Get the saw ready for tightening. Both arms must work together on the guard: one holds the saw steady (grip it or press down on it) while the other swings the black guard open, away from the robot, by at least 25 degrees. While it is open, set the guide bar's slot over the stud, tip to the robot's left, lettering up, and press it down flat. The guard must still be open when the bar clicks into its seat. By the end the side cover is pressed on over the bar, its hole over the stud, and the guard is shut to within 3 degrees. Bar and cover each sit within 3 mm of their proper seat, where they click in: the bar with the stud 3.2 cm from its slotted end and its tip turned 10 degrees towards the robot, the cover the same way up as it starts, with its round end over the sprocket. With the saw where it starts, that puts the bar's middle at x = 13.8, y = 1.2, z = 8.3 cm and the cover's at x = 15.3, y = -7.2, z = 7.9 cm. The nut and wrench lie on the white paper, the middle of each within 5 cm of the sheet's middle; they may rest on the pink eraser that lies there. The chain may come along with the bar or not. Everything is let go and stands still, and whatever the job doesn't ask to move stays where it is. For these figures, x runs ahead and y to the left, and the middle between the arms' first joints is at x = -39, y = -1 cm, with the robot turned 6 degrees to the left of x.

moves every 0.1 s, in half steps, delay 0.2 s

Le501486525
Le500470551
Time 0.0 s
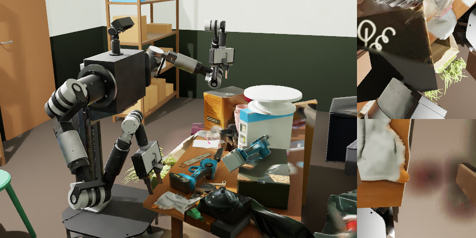C520 R477696580524597495462505408074e422697572 L561637793498600498410497457074e559635835

L501500504e498462558
Le497460556
Le495458555
Le493454551
L500500506e490446561
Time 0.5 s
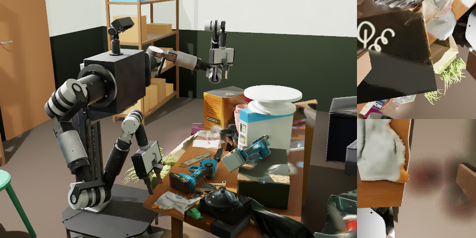C520 R477696580524597495462505408074e422697572 L560637793498600497410497457074e558627847

Le486436567
Le485436563
hold
hold
hold
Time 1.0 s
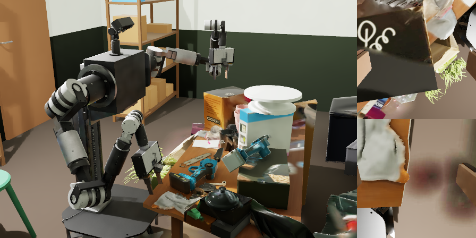C520 R477696580524597495462505408074e422697572 L560637793498600498410498457074e557618856

hold
hold
hold
R513490506497492499500 L494502483500502500494
R525480510495484498500 L490502467502502499494
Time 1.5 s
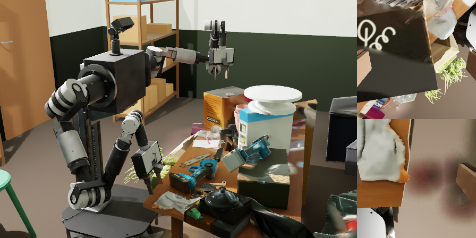C520 R477696580524597495462505408074e423697572 L560637793498600498410497457074e556616857

R544472522495474498500 L480504439502504499485e521530413
R560466536492466496500 L469508416501508497486e523536387
R561472550494454502500e557460492 L463506394501512497477
R554484561497444510500e556460495 L462502386502514499481
R553490564497444510494 L466496383502518499475e498516356
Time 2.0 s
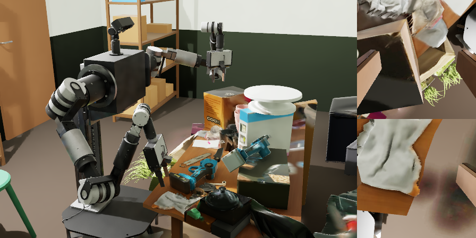C520 R488690587526596497486500401074e432691572 L555638778499600499408499461053e560620839

R555492567497446510494 L467490382500520500480e488522345
R555494569497446510495 L463492377498522501480
R555494569499446509500 L465494381500524500485
R551502571497448510500 L466498383500526500490e461508371
R549510569495450510500 L464504383500528500494e454514374
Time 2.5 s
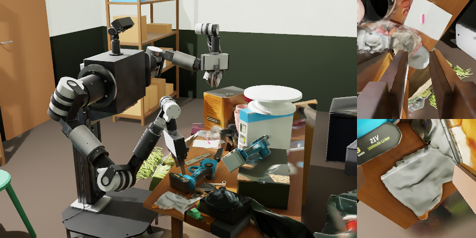C520 R503688605516598506539499408068e448682576 L546637746500600500402500478014e558622804

R545520571491454512500 L460516378498530501494
R541528572489458510500e544486563 L466524383496532499500
R532538559491468510500e529500562 L473542391493530498500
R524546549495476508500 L479558397493528498500e462534444
R512542527496486506500 L492578409492520496500e467552457
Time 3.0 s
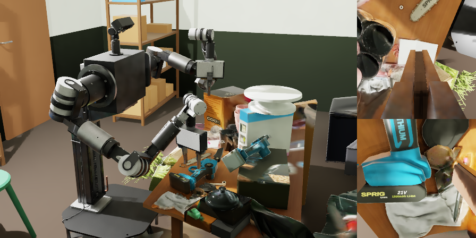C520 R515693623504600504574500433068e460675587 L537641714500600497400500507000e547623777

R504534511495496504500 L499592417490512495500
R501518504e496516525 L506594423492510495500
R499504503e496516525 L510594424492510495500
R499500504 L525590423492508495500
L538586424492508495500e470542477
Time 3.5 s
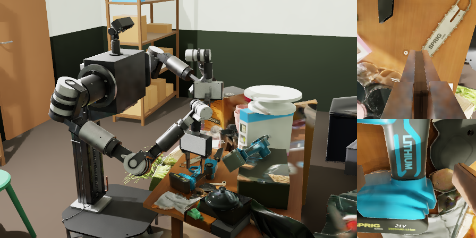C520 R518701628500600500580500439068e461677594 L536663690503599488403505522000e540635768

L540574434494508496500e470536475
L534566441495506498500
Re496512518 L525544459497504497500
Re496514523 L517526477497502497500
L509512488
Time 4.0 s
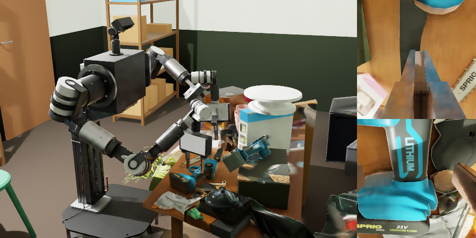C520 R518701629500600500580501439068e461678596 L545683671506598481405511528000e534642763

L504504499e493506494
hold
hold
hold
hold
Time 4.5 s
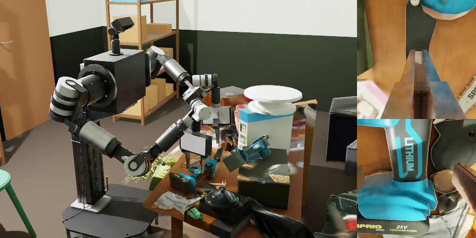C520 R518701629500600500580501439068e461679598 L547686669506598480405512528000e533644762

hold
hold
R500520500 L505512496
R501538502 L508526493
R499546503500500500494 L508534493
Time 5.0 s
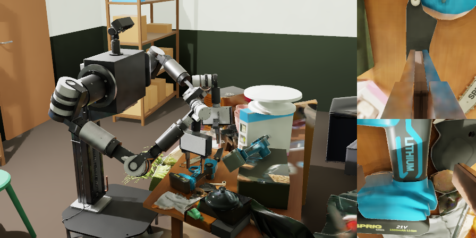C520 R518702629500600501580501439068e461680598 L547686669507598480405512528000e533644762

R501550502500500500494 L508538493
R500534500500500500481 L506532493
R497518499500500500482e491516516 L506528493
R497508499500500500481e495510517 L503516497
R499502503501500502482 Le492506495
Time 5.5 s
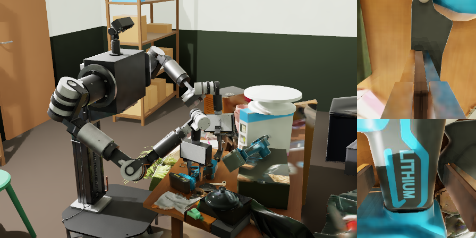C520 R518712629500600501580500440050e456685599 L549694667507598480405512528000e531646761

R500500500500500500487 Le492504495
R500500500500500500490
R500500500500500500490
R500500500500500500490
hold
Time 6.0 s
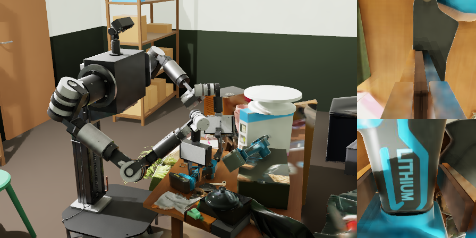C520 R518713629500600501580500440044e456686600 L550696667507598480405512528000e530648761

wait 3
L499502503
L499504503
L501506502503498501500
L498506501
L498504501
L499504503
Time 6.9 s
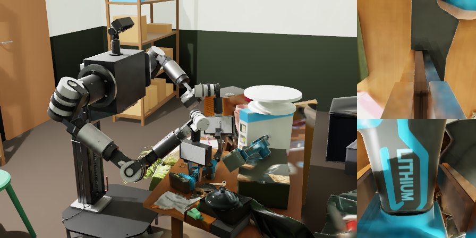C520 R518713629500600501580500440044e456686600 L549697667506598481405512528000e530648761

L499504503
L500500500
hold
hold
L500498500
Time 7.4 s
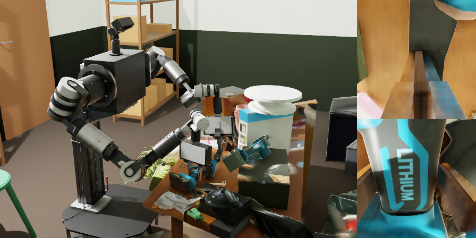C520 R518713629500600501580500440044e456686600 L549697667507598481405512528000e530648761

L500496500
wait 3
L502500499499504498500
L504502499497510497500
L514502493497528491500
L524502489497544486500
L525500487497548486500
L524500483496548484500
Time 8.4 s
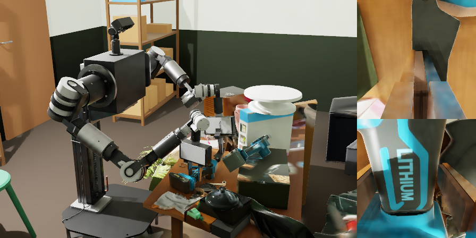C520 R518713629500600501580501439044e456686600 L551697666508597478411517543000e531648762

L518500485497538486500e496508499
L514500486498530488500e492512496
L504502492498518494500
hold
hold
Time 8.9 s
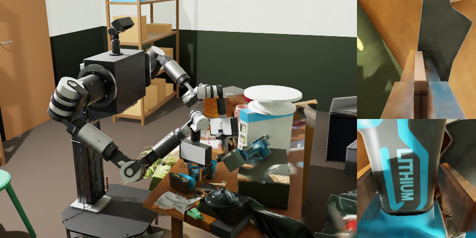C520 R518713629500600501580501439044e456686600 L556697662511595472434528570000e532648763

hold
hold
R500500500500500500518
R500500500500500500518
R500500500500500500507
hold
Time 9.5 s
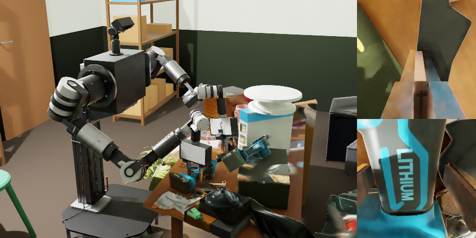C520 R518713629500600501580501440057e456686600 L556697662510595472435528571000e532648763

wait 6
R500484500 L500484500
R500468500 L500466500
R504456501501502497500 L489452510503492503500
R504446501 L475442524507484506500
R530444502507520489493 L454438544510472511500
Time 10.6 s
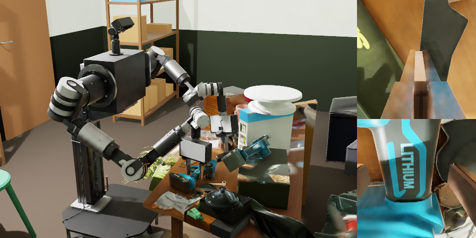C520 R518708629500600501580501440061e458684601 L556692663510596473434527570000e533646762

R557442505513536478493e514488527 L437434561516462513500
R569470507518540472481e497510533 L437428566516460513500
R577500508521544469481 L443424570514460514500
R563536503519546472484 L460416570508466510500
R549566499518544474490 L477410570505474507500
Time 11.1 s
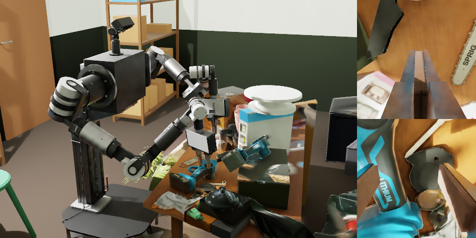C520 R531697630520598509560495420042e459683605 L542675679505599489413510548000e533641761

R525560497513528483500 L487406575504474505500e529458521
R503544497506514493500 L490406572503474503500e533450526
R501522497502506499500 L497410578503476503500
R498506501 L499414584504474505500
L510434597505470502500
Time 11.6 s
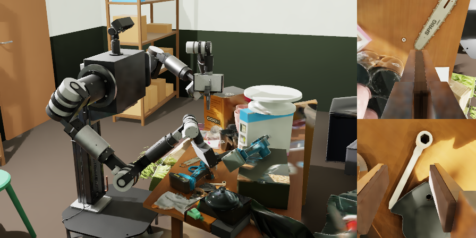C520 R540709630539591512535497406031e449695610 L536650700501600495403502523000e538633765

L521454603504466501500e542482555
L528470607502466499500e552488577
L536480617504468499500
L531492602502472499500
L526498588498476501500e540502585
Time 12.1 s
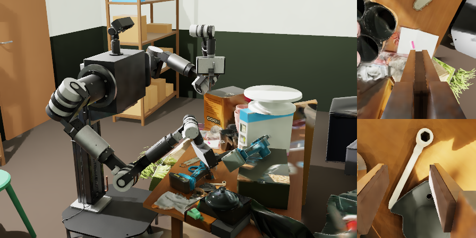C520 R540709630539591512535497406031e448695610 L541636728500600500400500492000e546628777

L516500562498484501500e538490580
L515500541501490497500
L507500519
L501500504
hold
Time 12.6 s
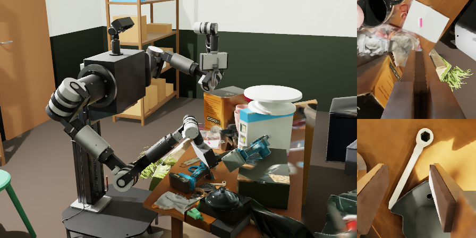C520 R540709630539591512535497406031e448695610 L546635746500600500403500477000e554629792

hold
R510514503
R520528508
R518536508500498500500
R513538506
R505532502
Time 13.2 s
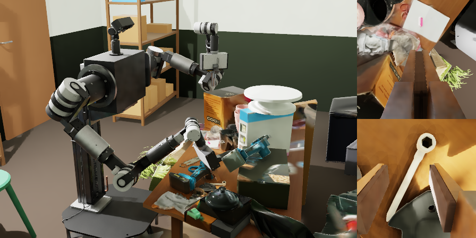C520 R543713631539591512535497406031e448695610 L546635746500600500403501476000e554630792

R500524500
R500512500
hold
hold
hold
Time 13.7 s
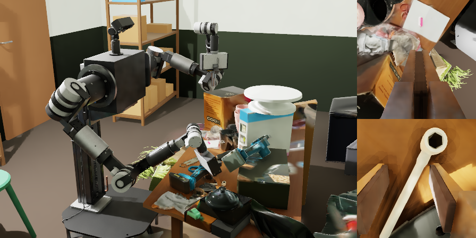C520 R544719631539591512536497407031e446697611 L546635746500600500403500476000e554630792

R500500500500500500494
R500500500500500500494
R500500500500500500488
R500500500500500500488
R500500500500500500489
R500500500500500500491
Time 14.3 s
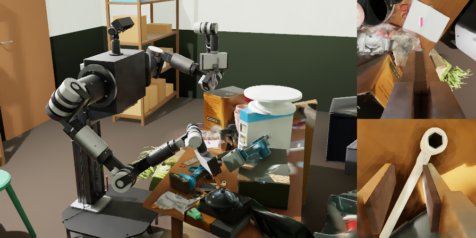C520 R544719631539591512536497407019e446697611 L546635746500600500403500476000e554630792

R500500500500500500493
R500500500500500500493
R500500500500500500494
R500500500500500500495
R500500500500500500495
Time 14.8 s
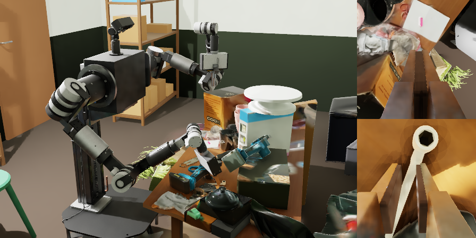C520 R544719631539591512536497407011e446697611 L546635746500600500403500476000e554630792

R500500500500500500504
hold
hold
hold
R497492503500508500500
R494482507500516500500
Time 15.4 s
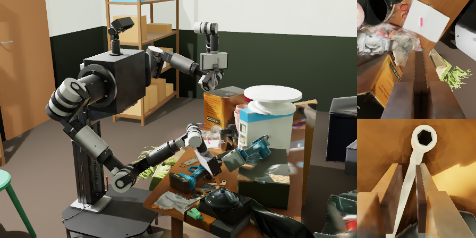C520 R544719631539591512536497407010e446697611 L546635746500600500403500476000e554630792

R495468504500508500500
R498460501
R501448497501498497500
R499438498501496496500
R493428509499488496500
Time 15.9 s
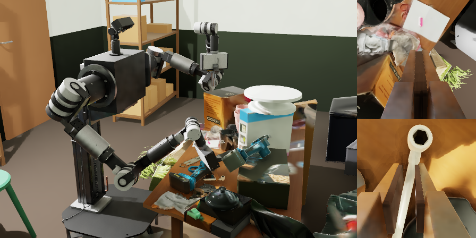C520 R543712632539591510530497405009e449695613 L546635746500600500403500476000e554630792

R486420520498484494500
R485428557498478490500
R481440592498472490500
R482462609498466488500
R488478619497462486500
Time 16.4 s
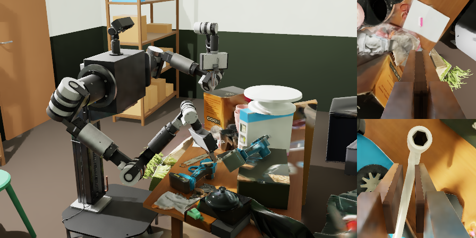C520 R539693641542589515544494410009e455690614 L546635746500600500403500476000e554630792

R490492623495460487500
R490498623495458487500
R490506623497456486500e501502519
R492510624497454486500e500500513
R493514620494454485500
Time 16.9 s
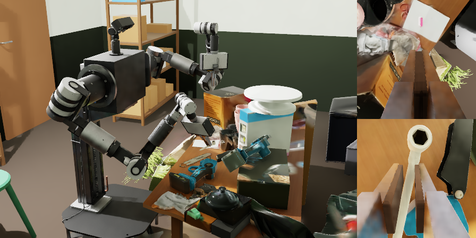C520 R536689674545584529573484434009e456689625 L546635746500600500403500476000e554630792

R493516620496456484500
R495522619497458486500
R495526621495458487500e513486523
R495528621496460489500e517482524
R496532617496462489500
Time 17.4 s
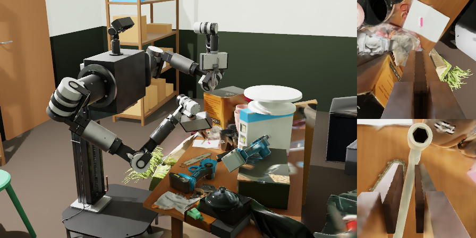C520 R535694707541579545591470470009e456689632 L546635746500600500403500476000e554630792

R495538615497468491500
R496544612497472491500
R497548595499478492500
R496550576499484496500e502488529
R496546542499492498504e503494509
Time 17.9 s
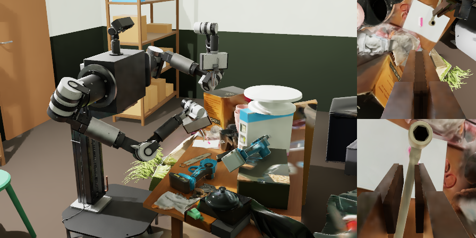C520 R535704738534577555592460500008e458685642 L546635746500600500403500476000e554630792

R498542511
R498534501
R500522500
R500510500
Re506496493
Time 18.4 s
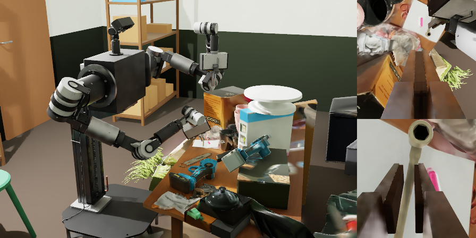C520 R534715746532576556591458505008e457685645 L546635746500600500403500476000e554630792

Re507494495
hold
hold
hold
hold
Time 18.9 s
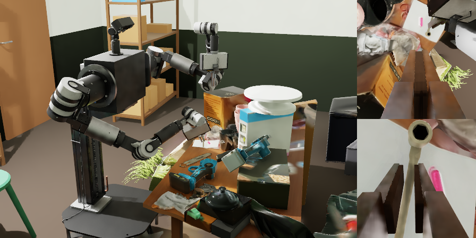C520 R534716746532576556591458505008e457685644 L546635746500600500403500476000e554630792

hold
R500500500500500500514
R500500500500500500514
R500500500500500500505
hold
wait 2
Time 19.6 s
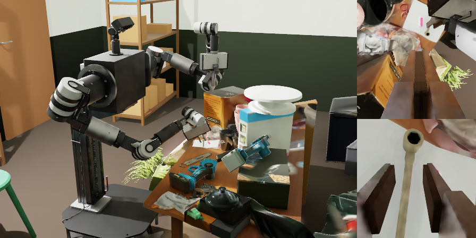C520 R534716746532576556591458505021e457685644 L546635746500600500403500476000e554630792

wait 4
R500486500
R500470500
R509454478498506507500
R515444454497510514500
R527462422496518523500
R535484393493524532500
R542506389492526537500
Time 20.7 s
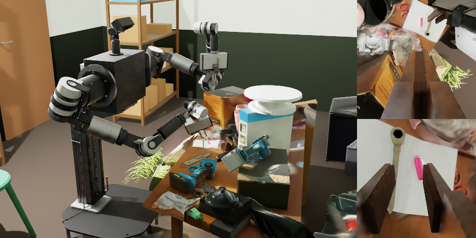C520 R536706738528580553594467500021e462679643 L546635746500600500403500476000e554630792

R544522392492528537500
R544520405494522530500
R545514420495516521500
R534506443498510511500
R522500468499504504500
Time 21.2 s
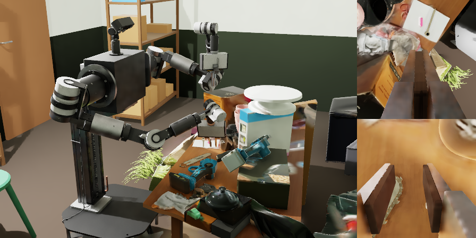C520 R547709711512590542598497479021e471669636 L546635746500600500403500476000e554630792

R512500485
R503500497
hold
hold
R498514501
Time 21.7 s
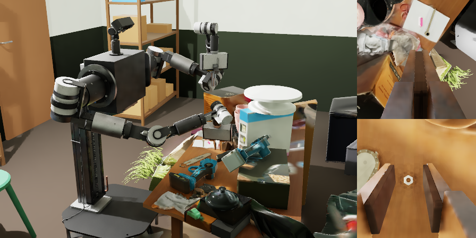C520 R551710704510591541597501476021e473665634 L546635746500600500403500476000e554630792

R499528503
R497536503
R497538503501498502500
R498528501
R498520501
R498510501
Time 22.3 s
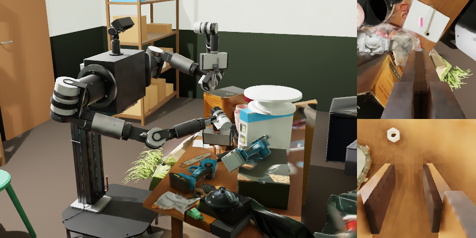C520 R551717705509591541597501477021e472667635 L546635746500600500403500476000e554630792

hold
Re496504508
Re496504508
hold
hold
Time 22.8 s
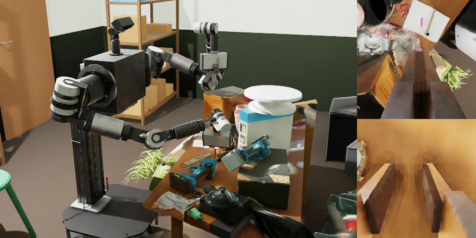C520 R551719705509591541597501477021e471668636 L546635746500600500403500476000e554630792

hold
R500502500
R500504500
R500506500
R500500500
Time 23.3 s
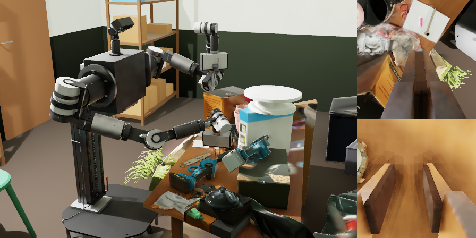C520 R551719705509591541597501477021e471668636 L546635746500600500403500476000e554630792

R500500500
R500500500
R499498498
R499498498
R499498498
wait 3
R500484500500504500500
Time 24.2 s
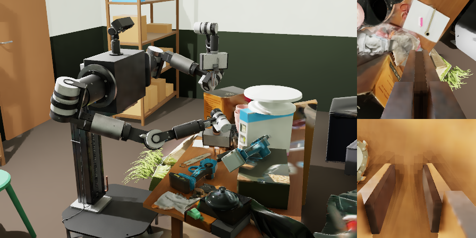C520 R551719704509591541597501477021e471669635 L546635746500600500403500476000e554630792

R500468500
R494454507506528493500
R485444512511552490500
R477460519511558490500
R477474525510560488500
R483488534510560488500
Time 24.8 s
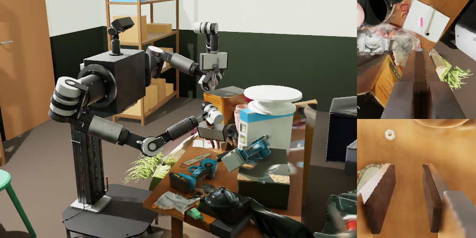C520 R549708707525588541587499451021e466676634 L546635746500600500403500476000e554630792

R487498541513560489500
R502506546513558489500
R515514546511558490500
R519514535508540493500e499490532
R524512525504524494500e517480511
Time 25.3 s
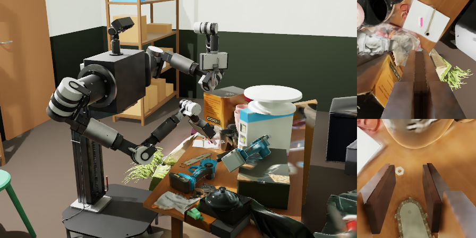C520 R548706716556579526543499410021e454688644 L546635746500600500403500476000e554630792

R518506508501512497500
hold
hold
hold
R500514500
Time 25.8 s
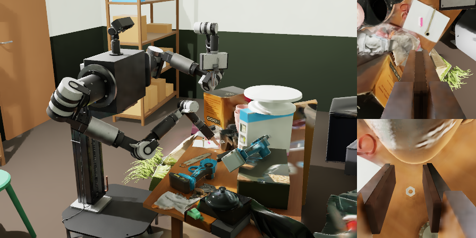C520 R551709720562577519528501404021e455686648 L546635746500600500403500476000e554630792

R500528500
R500536500
R500538500e505502479
R500528500e511498477
R503518497
R499510498
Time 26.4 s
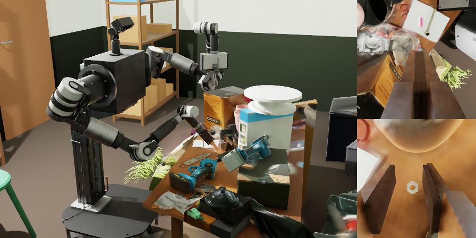C520 R551716721562577519528501404021e454688646 L546635746500600500403500476000e554630792

R499504498
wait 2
R500502500
R500504500
R500506500
R500504500
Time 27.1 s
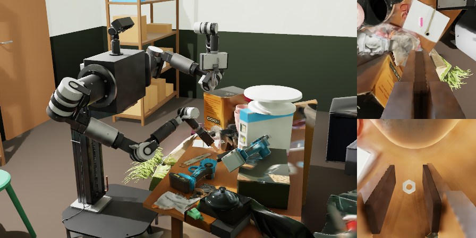C520 R552718720562576519528501404021e454688645 L546635746500600500403500476000e554630792

Re510492488
hold
R500500500
R498500501
R498498501
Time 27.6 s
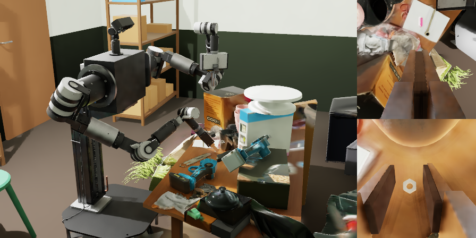C520 R552718721562576519528501404021e455687644 L546635746500600500403500476000e554630792

R500498500
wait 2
R500498500500500500495
R500498500500500500495
R500500500500500500492
R500500500500500500492
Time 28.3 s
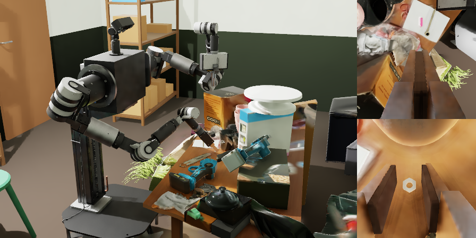C520 R551718720562577519528501404018e455687644 L546635746500600500403500476000e554630792

R500500500500500500494
R500500500500500500495
R500500500500500500495
R500500500500500500495
R500500500500500500495
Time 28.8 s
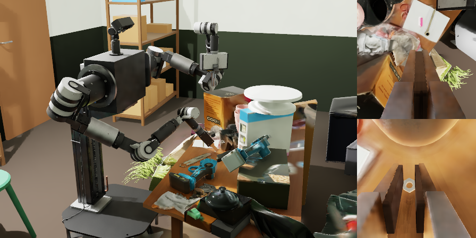C520 R551718720562577519528501404009e455687644 L546635746500600500403500476000e554630792

R500500500500500500506
hold
hold
hold
hold
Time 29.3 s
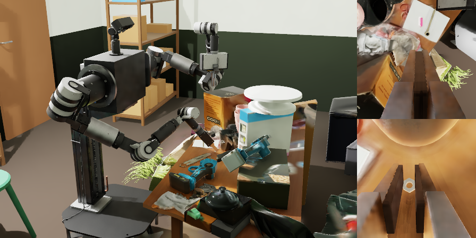C520 R551718720562577519528501404009e455687644 L546635746500600500403500476000e554630792

R496486499
R494472500500498500500
R470460507505484502500
R447452511508470505500
R468466546510456509500e521484475
R490482584513446512500e535460502
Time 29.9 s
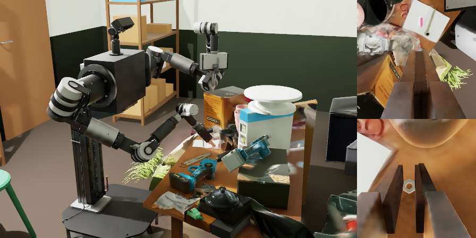C520 R546711722558577526537504407009e456686642 L546635746500600500403500476000e554630792

R501516566510458509500
R507548538506474504500
R503542520503488503500
R499526504
R500512500
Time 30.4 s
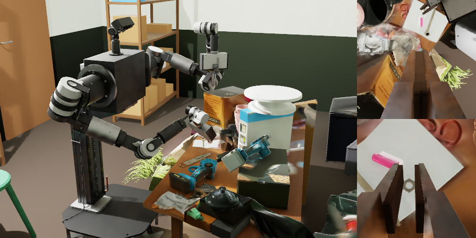C520 R544714736538577550566515427009e460683641 L546635746500600500403500476000e554630792

R500504500
hold
hold
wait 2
R500500500500500500514
R500500500500500500512
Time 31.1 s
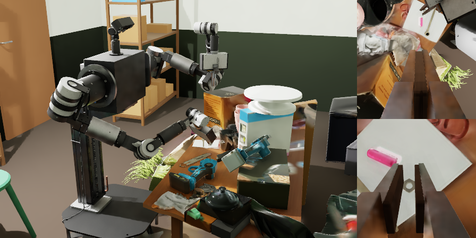C520 R544716737538577551566515427009e459683641 L546635746500600500403500476000e554630792

hold
hold
hold
hold
hold
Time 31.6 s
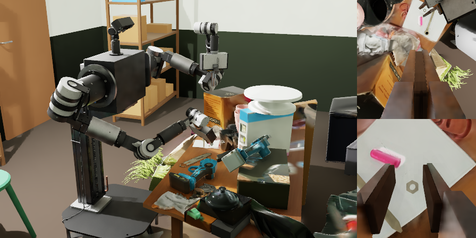C520 R544716737538577551566515427021e460683641 L546635746500600500403500476000e554630792

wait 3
R499486498
R497470497
R483458470493500505500
R471452445486500509500
R458462422478498516508
R445476401472498521508
R441494398468498522519
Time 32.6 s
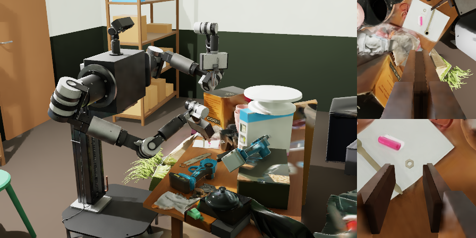C520 R538708728532584544566513426023e463680638 L546635746500600500403500476000e554630792

R438512395462496525517
R439516399464496524515e505494490
R437516397466498523510e497506492
R444512412475498518500
R451508418481498513500
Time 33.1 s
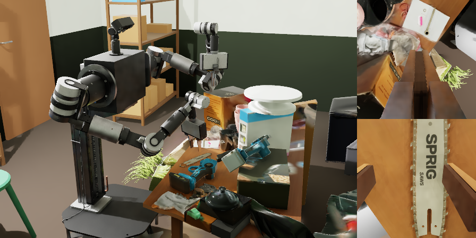C520 R520709699509599513567504426053e468675631 L546635746500600500403500476000e554630792

R467504444490500508500
R478502463495500504500
R490500484e491512503
Re493508511
hold
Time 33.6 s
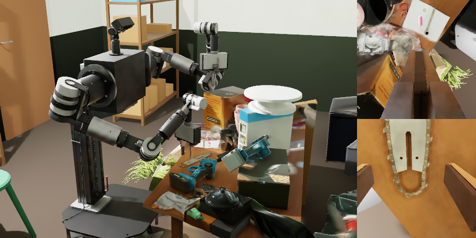C520 R510710683500600500567500426054e467677625 L546635746500600500403500476000e554630792

hold
hold
R500516500
R500532500
R498538501498498501500
R498538501
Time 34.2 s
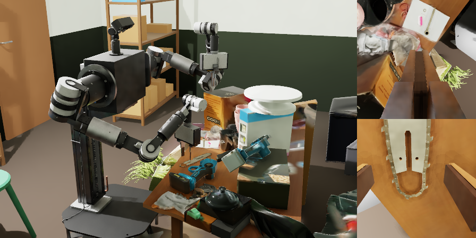C520 R510713683500600501567500426054e465679626 L546635746500600500403500476000e554630792

R498530501
R498522501e484518508
R499510498e488512509
hold
hold
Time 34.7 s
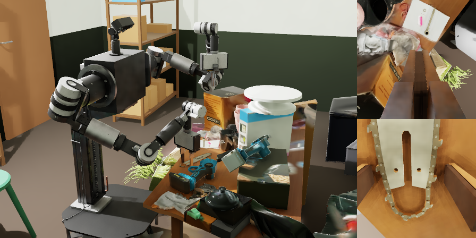C520 R510720683500600500568500427054e462683626 L546635746500600500403500476000e554630792

hold
R500500500500498500492
R500500500500500500492
R500500500500500500484
R500500500500500500484
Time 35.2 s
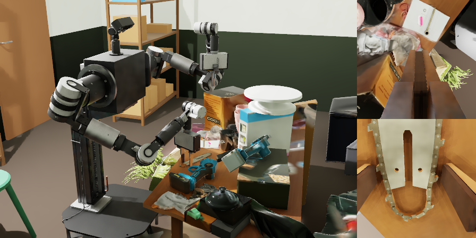C520 R510721683500600500568500427049e462684626 L546635746500600500403500476000e554630792

R500500500500500500484
R500500500500500500492
R500500500500500500492
R500500500500500500492
hold
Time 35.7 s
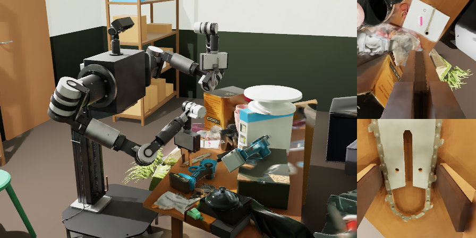C520 R510721683500600500568500427042e462683627 L546635746500600500403500476000e554630792

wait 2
R500484500
R502470499
R510448488502492499490
R518430474503484497490
R531424457504478494490
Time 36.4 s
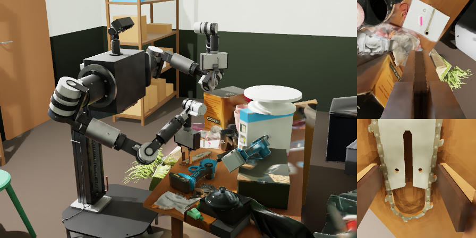C520 R510716682500600500569500428042e463681626 L546635746500600500403500476000e554630792

R539422445504472494490e526462467
R545430437504468492490e521464465
R549438435504468492490
R557450428504468494490
R560464427504470494490
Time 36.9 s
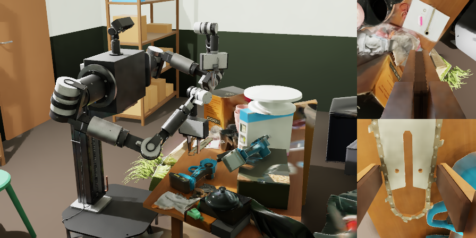C520 R519696669504600504586499448042e470672617 L546635746500600500403500476000e554630792

R559494434502476495490e500490472
R557520441502480495490e493508488
R532530471502488499490
R511530490500496500490
R503516497
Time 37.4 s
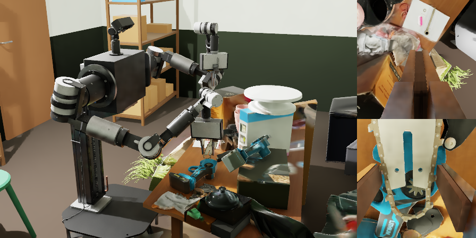C520 R535694652507599509595495470041e472666607 L546635746500600500403500476000e554630792

R499504498e495508510
R500500500e498506511
hold
hold
hold
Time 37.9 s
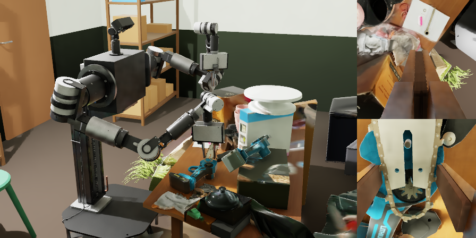C520 R535696651508599509596495472041e471668608 L546635746500600500403500476000e554630792

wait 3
R501508502
R503514501
R501516502
R501516502e490518521
R500516500e490520525
R499516504
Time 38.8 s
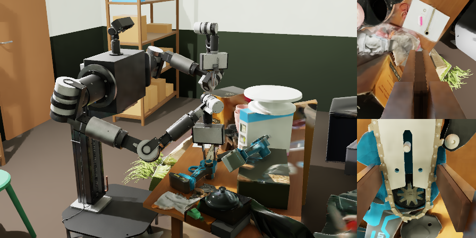C520 R536699652508599509596495472041e470670608 L546635746500600500403500476000e554630792

R501508502
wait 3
R500504500
R500504500
R500504500
R500506500
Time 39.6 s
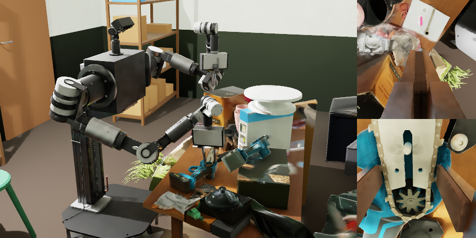C520 R536702652508599509596495472041e469673611 L546635746500600500403500476000e554630792

R500506500e494510519
Re496512523
R500500500
R500500500
hold
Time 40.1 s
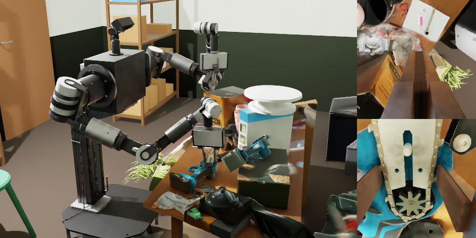C520 R536703652508599509596495472042e468674614 L546635746500600500403500476000e554630792

R500498500
R500496500
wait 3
R500496500
R500496500
R500496500
hold
Re498504511
Re498506511
hold
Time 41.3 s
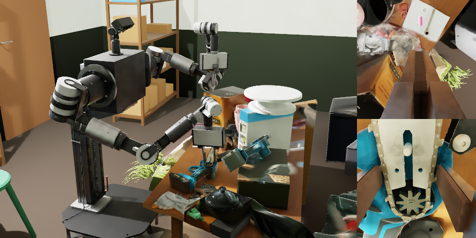C520 R536702652507599509596495471041e468674614 L546635746500600500403500476000e554630792

hold
hold
R500502500
R500506500
R500504500500500500514
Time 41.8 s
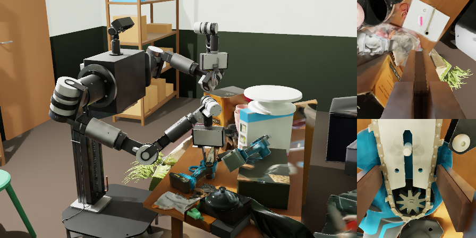C520 R536702652508599509596495472041e468674615 L546635746500600500403500476000e554630792

R500502500500500500509
hold
hold
hold
hold
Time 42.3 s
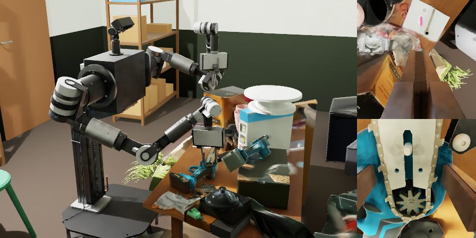C520 R536702652508599509596495472051e468674615 L546635746500600500403500476000e554630792

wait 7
R499486498
R499472498
R488464474502518499500
R478460451505534496500
R477472438507546495492
R478482434508554497492e477530489
R480494435508556497484e473534495
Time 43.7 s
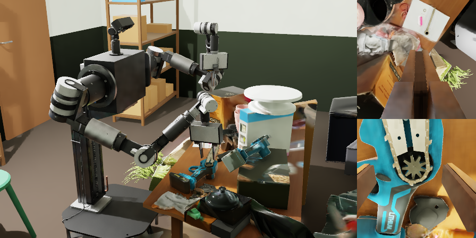C520 R533694645511599510589495455049e467675612 L546635746500600500403500476000e554630792

R484506440509558495484
R489524442509556495484
R495540444509556497485
R501554455508552497491
R508562463506546498500
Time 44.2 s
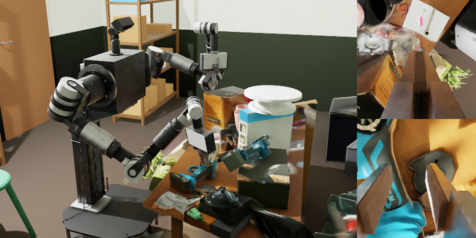C520 R529696628520598509552497415023e459684610 L546635746500600500403500476000e554630792

R509550478504530499500
R507534489502514499500
R502516495503506501500
R500504500
hold
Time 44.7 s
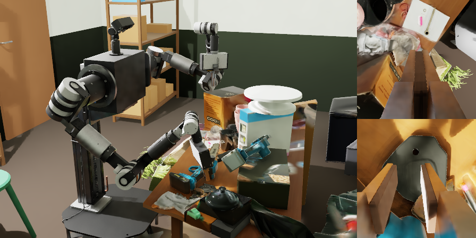C520 R531708621524597506525500403018e452692611 L546635746500600500403500476000e554630792

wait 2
R502512495499496498500
R504526492501492496500
R501534491501490496500
R501536491501490497500
R501526496
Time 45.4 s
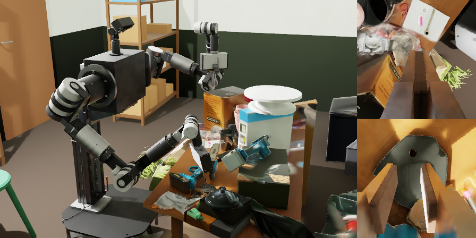C520 R532712620526596508529500404018e449694610 L546635746500600500403500476000e554630792

R500518500
R500510500
hold
hold
hold
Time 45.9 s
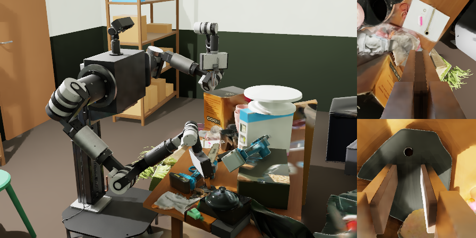C520 R532717619526596509532501405018e446696609 L546635746500600500403500476000e554630792

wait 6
R500502500
hold
hold
hold
hold
hold
R508500504502502493500
R515500505502502489500
R512502504503502490500
R510500505504502492500
R510500505504502492500
R510500505504502492500
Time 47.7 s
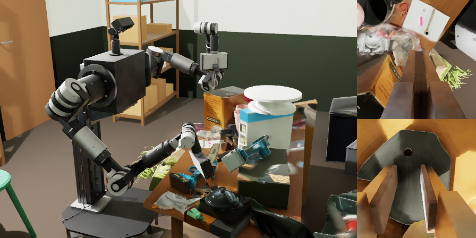C520 R535717620533594510531500405018e444698610 L546635746500600500403500476000e554630792

R508500504
R506500504502500495500
R508500504502500495500
R505500502501500496500
R505500502502502495500
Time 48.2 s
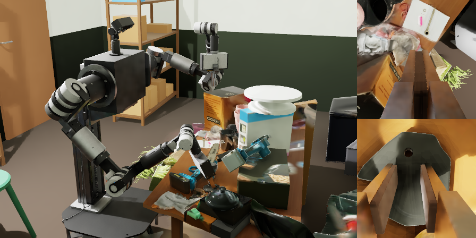C520 R537716621539591513530500405017e442700611 L546635746500600500403500476000e554630792

R505500502
R505500502501500497500
R504500501501500496500
R504502501
R504502501501500497500
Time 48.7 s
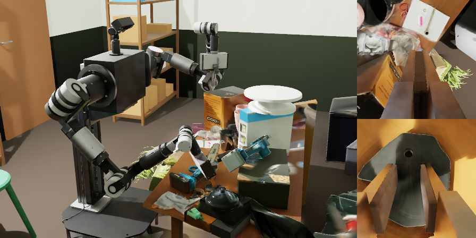C520 R539716621543589513530500404017e441701612 L546635746500600500403500476000e554630792

R503500503501500497500
R503500503501502497500
R504500501501502496500
R504500501
R503500501501500497500
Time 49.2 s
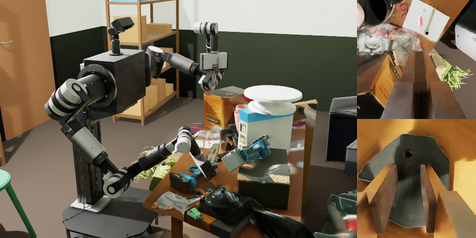C520 R540716622546588514529500404017e440701612 L546635746500600500403500476000e554630792

R503500503
R503502503501500497500
R503500501
hold
hold
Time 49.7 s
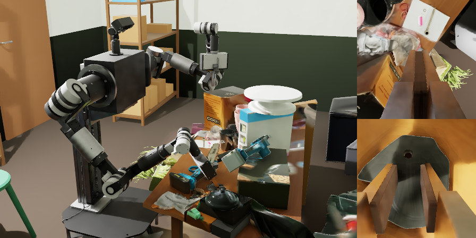C520 R541716622548586514529500404017e439702612 L546635746500600500403500476000e554630792

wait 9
R497494499498496505510
R495488498496490512510
R494490496494488513520
R491496493494488513517
R489498493495488515522
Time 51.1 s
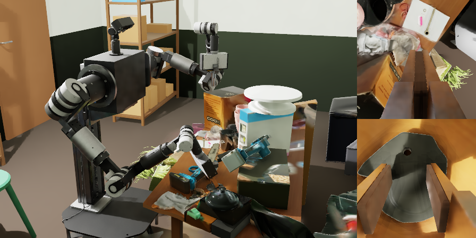C520 R540715622542590515534500406032e442699611 L546635746500600500403500476000e554630792

R489498493495488515517
R491498493494488513519
R491498493495488510514
R497498497498494505500
hold
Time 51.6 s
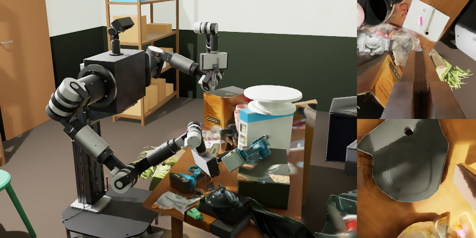C520 R537715620528595514545500411072e449694607 L546635746500600500403500476000e554630792

hold
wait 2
R496512499498496505500
R493524498496492508500
R497522499497494503500
R500518500
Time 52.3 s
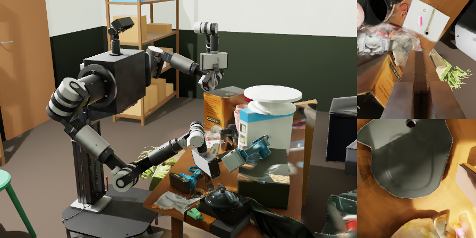C520 R536717620523596513548501412074e450693607 L546635746500600500403500476000e554630792

R498510501
hold
hold
hold
R500500500500500500493
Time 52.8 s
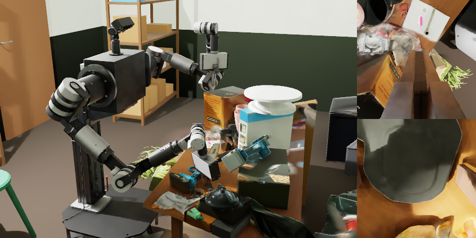C520 R536720620523597513549500413074e449694606 L546635746500600500403500476000e554630792

R500500500500500500493
R500500500500500500486
R500500500500500500486
R500500500500500500486
R500500500500500500493
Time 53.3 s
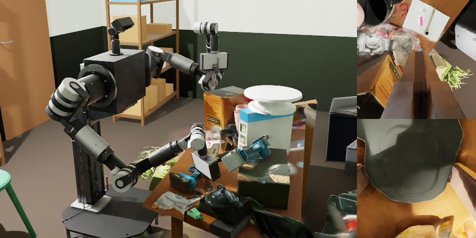C520 R536720620523597513549500413063e449694606 L546635746500600500403500476000e554630792

R500500500500500500493
R500500500500500500493
hold
hold
hold
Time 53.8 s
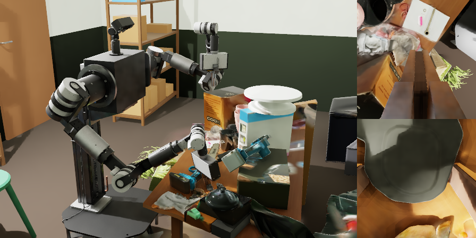C520 R536720620523597513549500413063e449693606 L546635746500600500403500476000e554630792

R499486498
R497470497
R491450486502490499490
R484438480503482497490
R482426492502474495490
R482418504502466495490
R495422532502458493490
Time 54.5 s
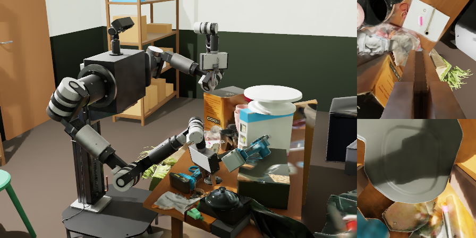C520 R533708618522596517558501419063e452690603 L546635746500600500403500476000e554630792

R503428561503452490490
R509452584504452492490
R514470597504450492490
R510500592504458494490
R508524585502466495490
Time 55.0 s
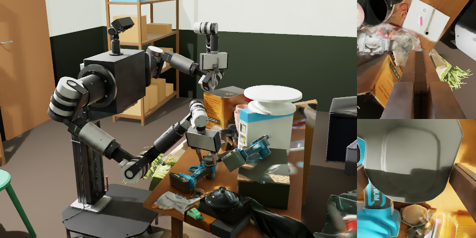C520 R532691632518594528587498451063e460681603 L546635746500600500403500476000e554630792

R502532551501478497490
R499532515502490499490
R499518504e492512514
R498504501e498504513
hold
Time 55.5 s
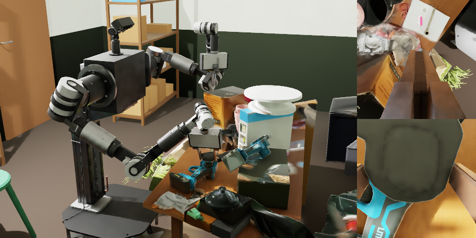C520 R534697646515593534596495472063e461682609 L546635746500600500403500476000e554630792

hold
hold
R501510502
R503518503500498500490
R501520504
R501520502498496501490
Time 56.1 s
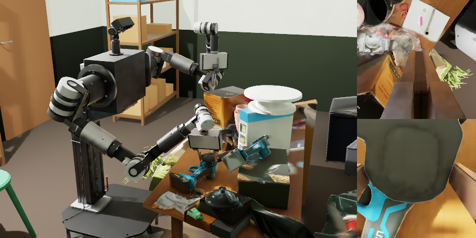C520 R534698647515593534596495472063e460683611 L546635746500600500403500476000e554630792

R500512500
hold
hold
hold
R500502500
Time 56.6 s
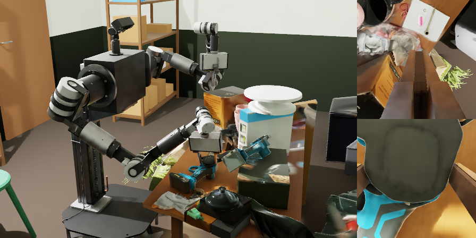C520 R534701647514593534596495474063e460684611 L546635746500600500403500476000e554630792

R500504500
R500504500
R501506502
R501506502
R500504500
R500504500
R500500500
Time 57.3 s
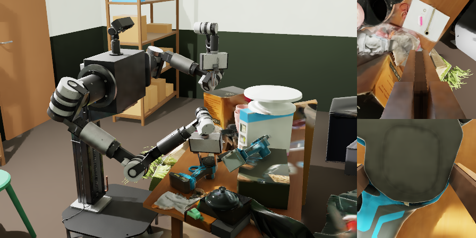C520 R534702647514593534597495474063e459684611 L546635746500600500403500476000e554630792

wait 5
R500498500
hold
R500498500
hold
hold
hold
hold
R500502500
R500504500
R500502500500500500514
R500502500500500500507
hold
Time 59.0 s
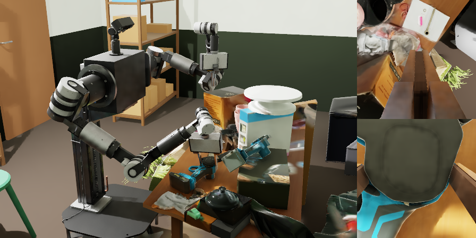C520 R534702647514593534596495474066e459684611 L546635746500600500403500476000e554630792

hold
hold
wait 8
R500484500
R500468500
R516470509495512498493
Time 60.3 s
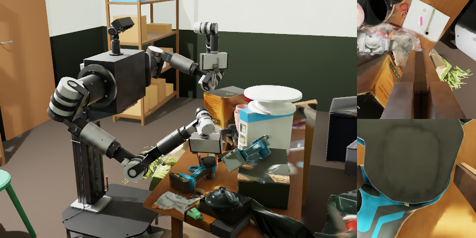C520 R534702647513593534597495474070e459684612 L546635746500600500403500476000e554630792

R528478518492524495493
R532484524490530495486
R537488527488532496486
R538488529490530495486
R536488527490530495486
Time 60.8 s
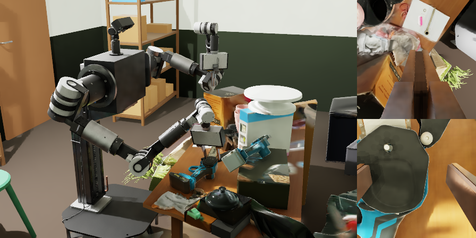C520 R540696651522595524590490457056e463680617 L546635746500600500403500476000e554630792

R534490524488532496486
R534490522488532496486
R541494519497526497486
R551496517504522499486
R548506510504520501486
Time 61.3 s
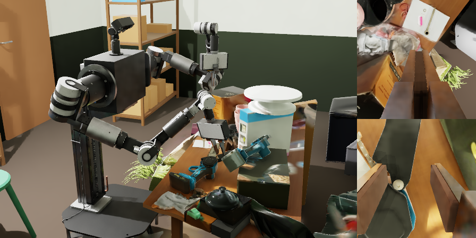C520 R551694657530595506572481433030e467675626 L546635746500600500403500476000e554630792

R544514505505518502487
R523526504503510501490
R505532507500502500492
R494522513498494501494
R490506519497488499500
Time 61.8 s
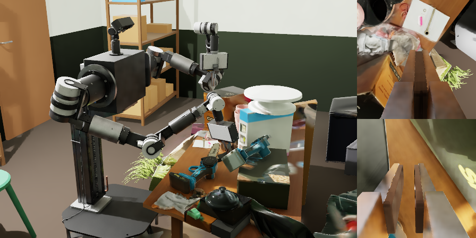C520 R561698659531595505562484423006e470670631 L546635746500600500403500476000e554630792

R489500521493474498500
R485500523489462498500
R484498521487460498500
R483500519487460498500e502500487
R487498516489468498500
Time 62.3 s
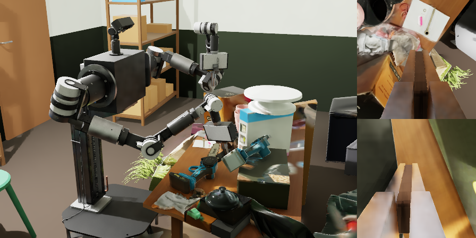C520 R558700664530595505578478441000e469672631 L546635746500600500403500476000e554630792

R488498509491474499500
R493500505496486499500
hold
hold
hold
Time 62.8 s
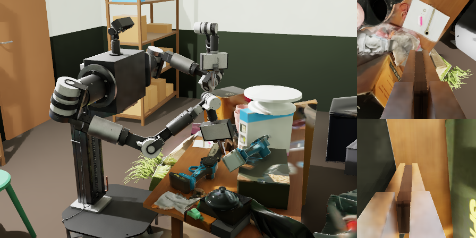C520 R555700667530595505589474463000e469672629 L546635746500600500403500476000e554630792

R502484499
R501470497
R491460493503504501506
R483454489506506504506
R453456481515514512511
R425460474523522517510
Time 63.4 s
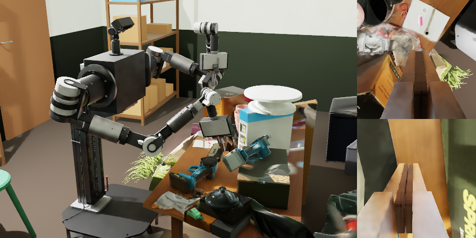C520 R553693666529596505589476461001e470670628 L546635746500600500403500476000e554630792

R408464465527526520514
R402462459527528522512
R407476449514532510511
R408488440503536501508
R406494434500536500510
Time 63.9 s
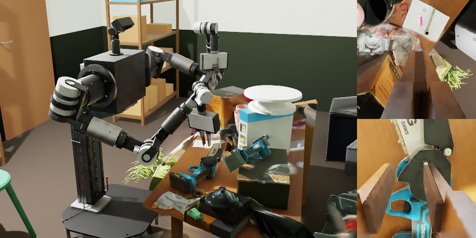C520 R530683657516597520579500438025e468674624 L546635746500600500403500476000e554630792

R407496432500536500508
R420498440500532500507
R432500448499528498505e476524464
R450500463501520497500e483516466
R470500475500512500500
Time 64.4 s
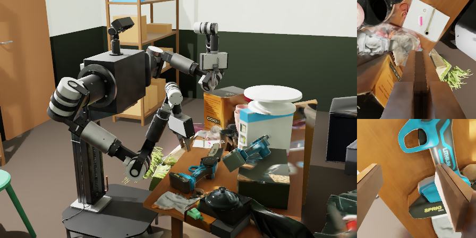C520 R506681640521597514555500416041e460685618 L546635746500600500403500476000e554630792

R488498490
R499498498
hold
hold
hold
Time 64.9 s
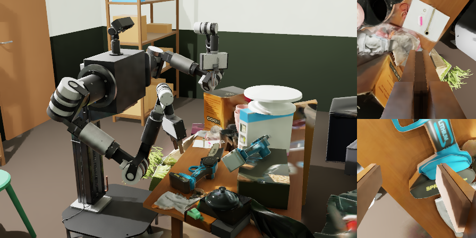C520 R500681636522597513548500412042e457687614 L546635746500600500403500476000e554630792

hold
hold
hold
hold
hold
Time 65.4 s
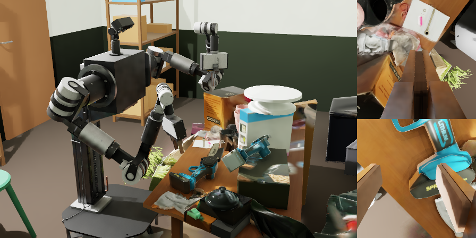C520 R500681636522597513548500412042e457687614 L546635746500600500403500476000e554630792

hold
hold
hold
hold
hold
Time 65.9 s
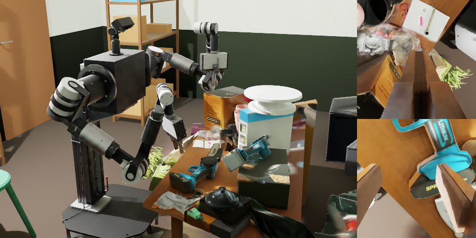C520 R500681636522597513548500412042e457687614 L546635746500600500403500476000e554630792

done
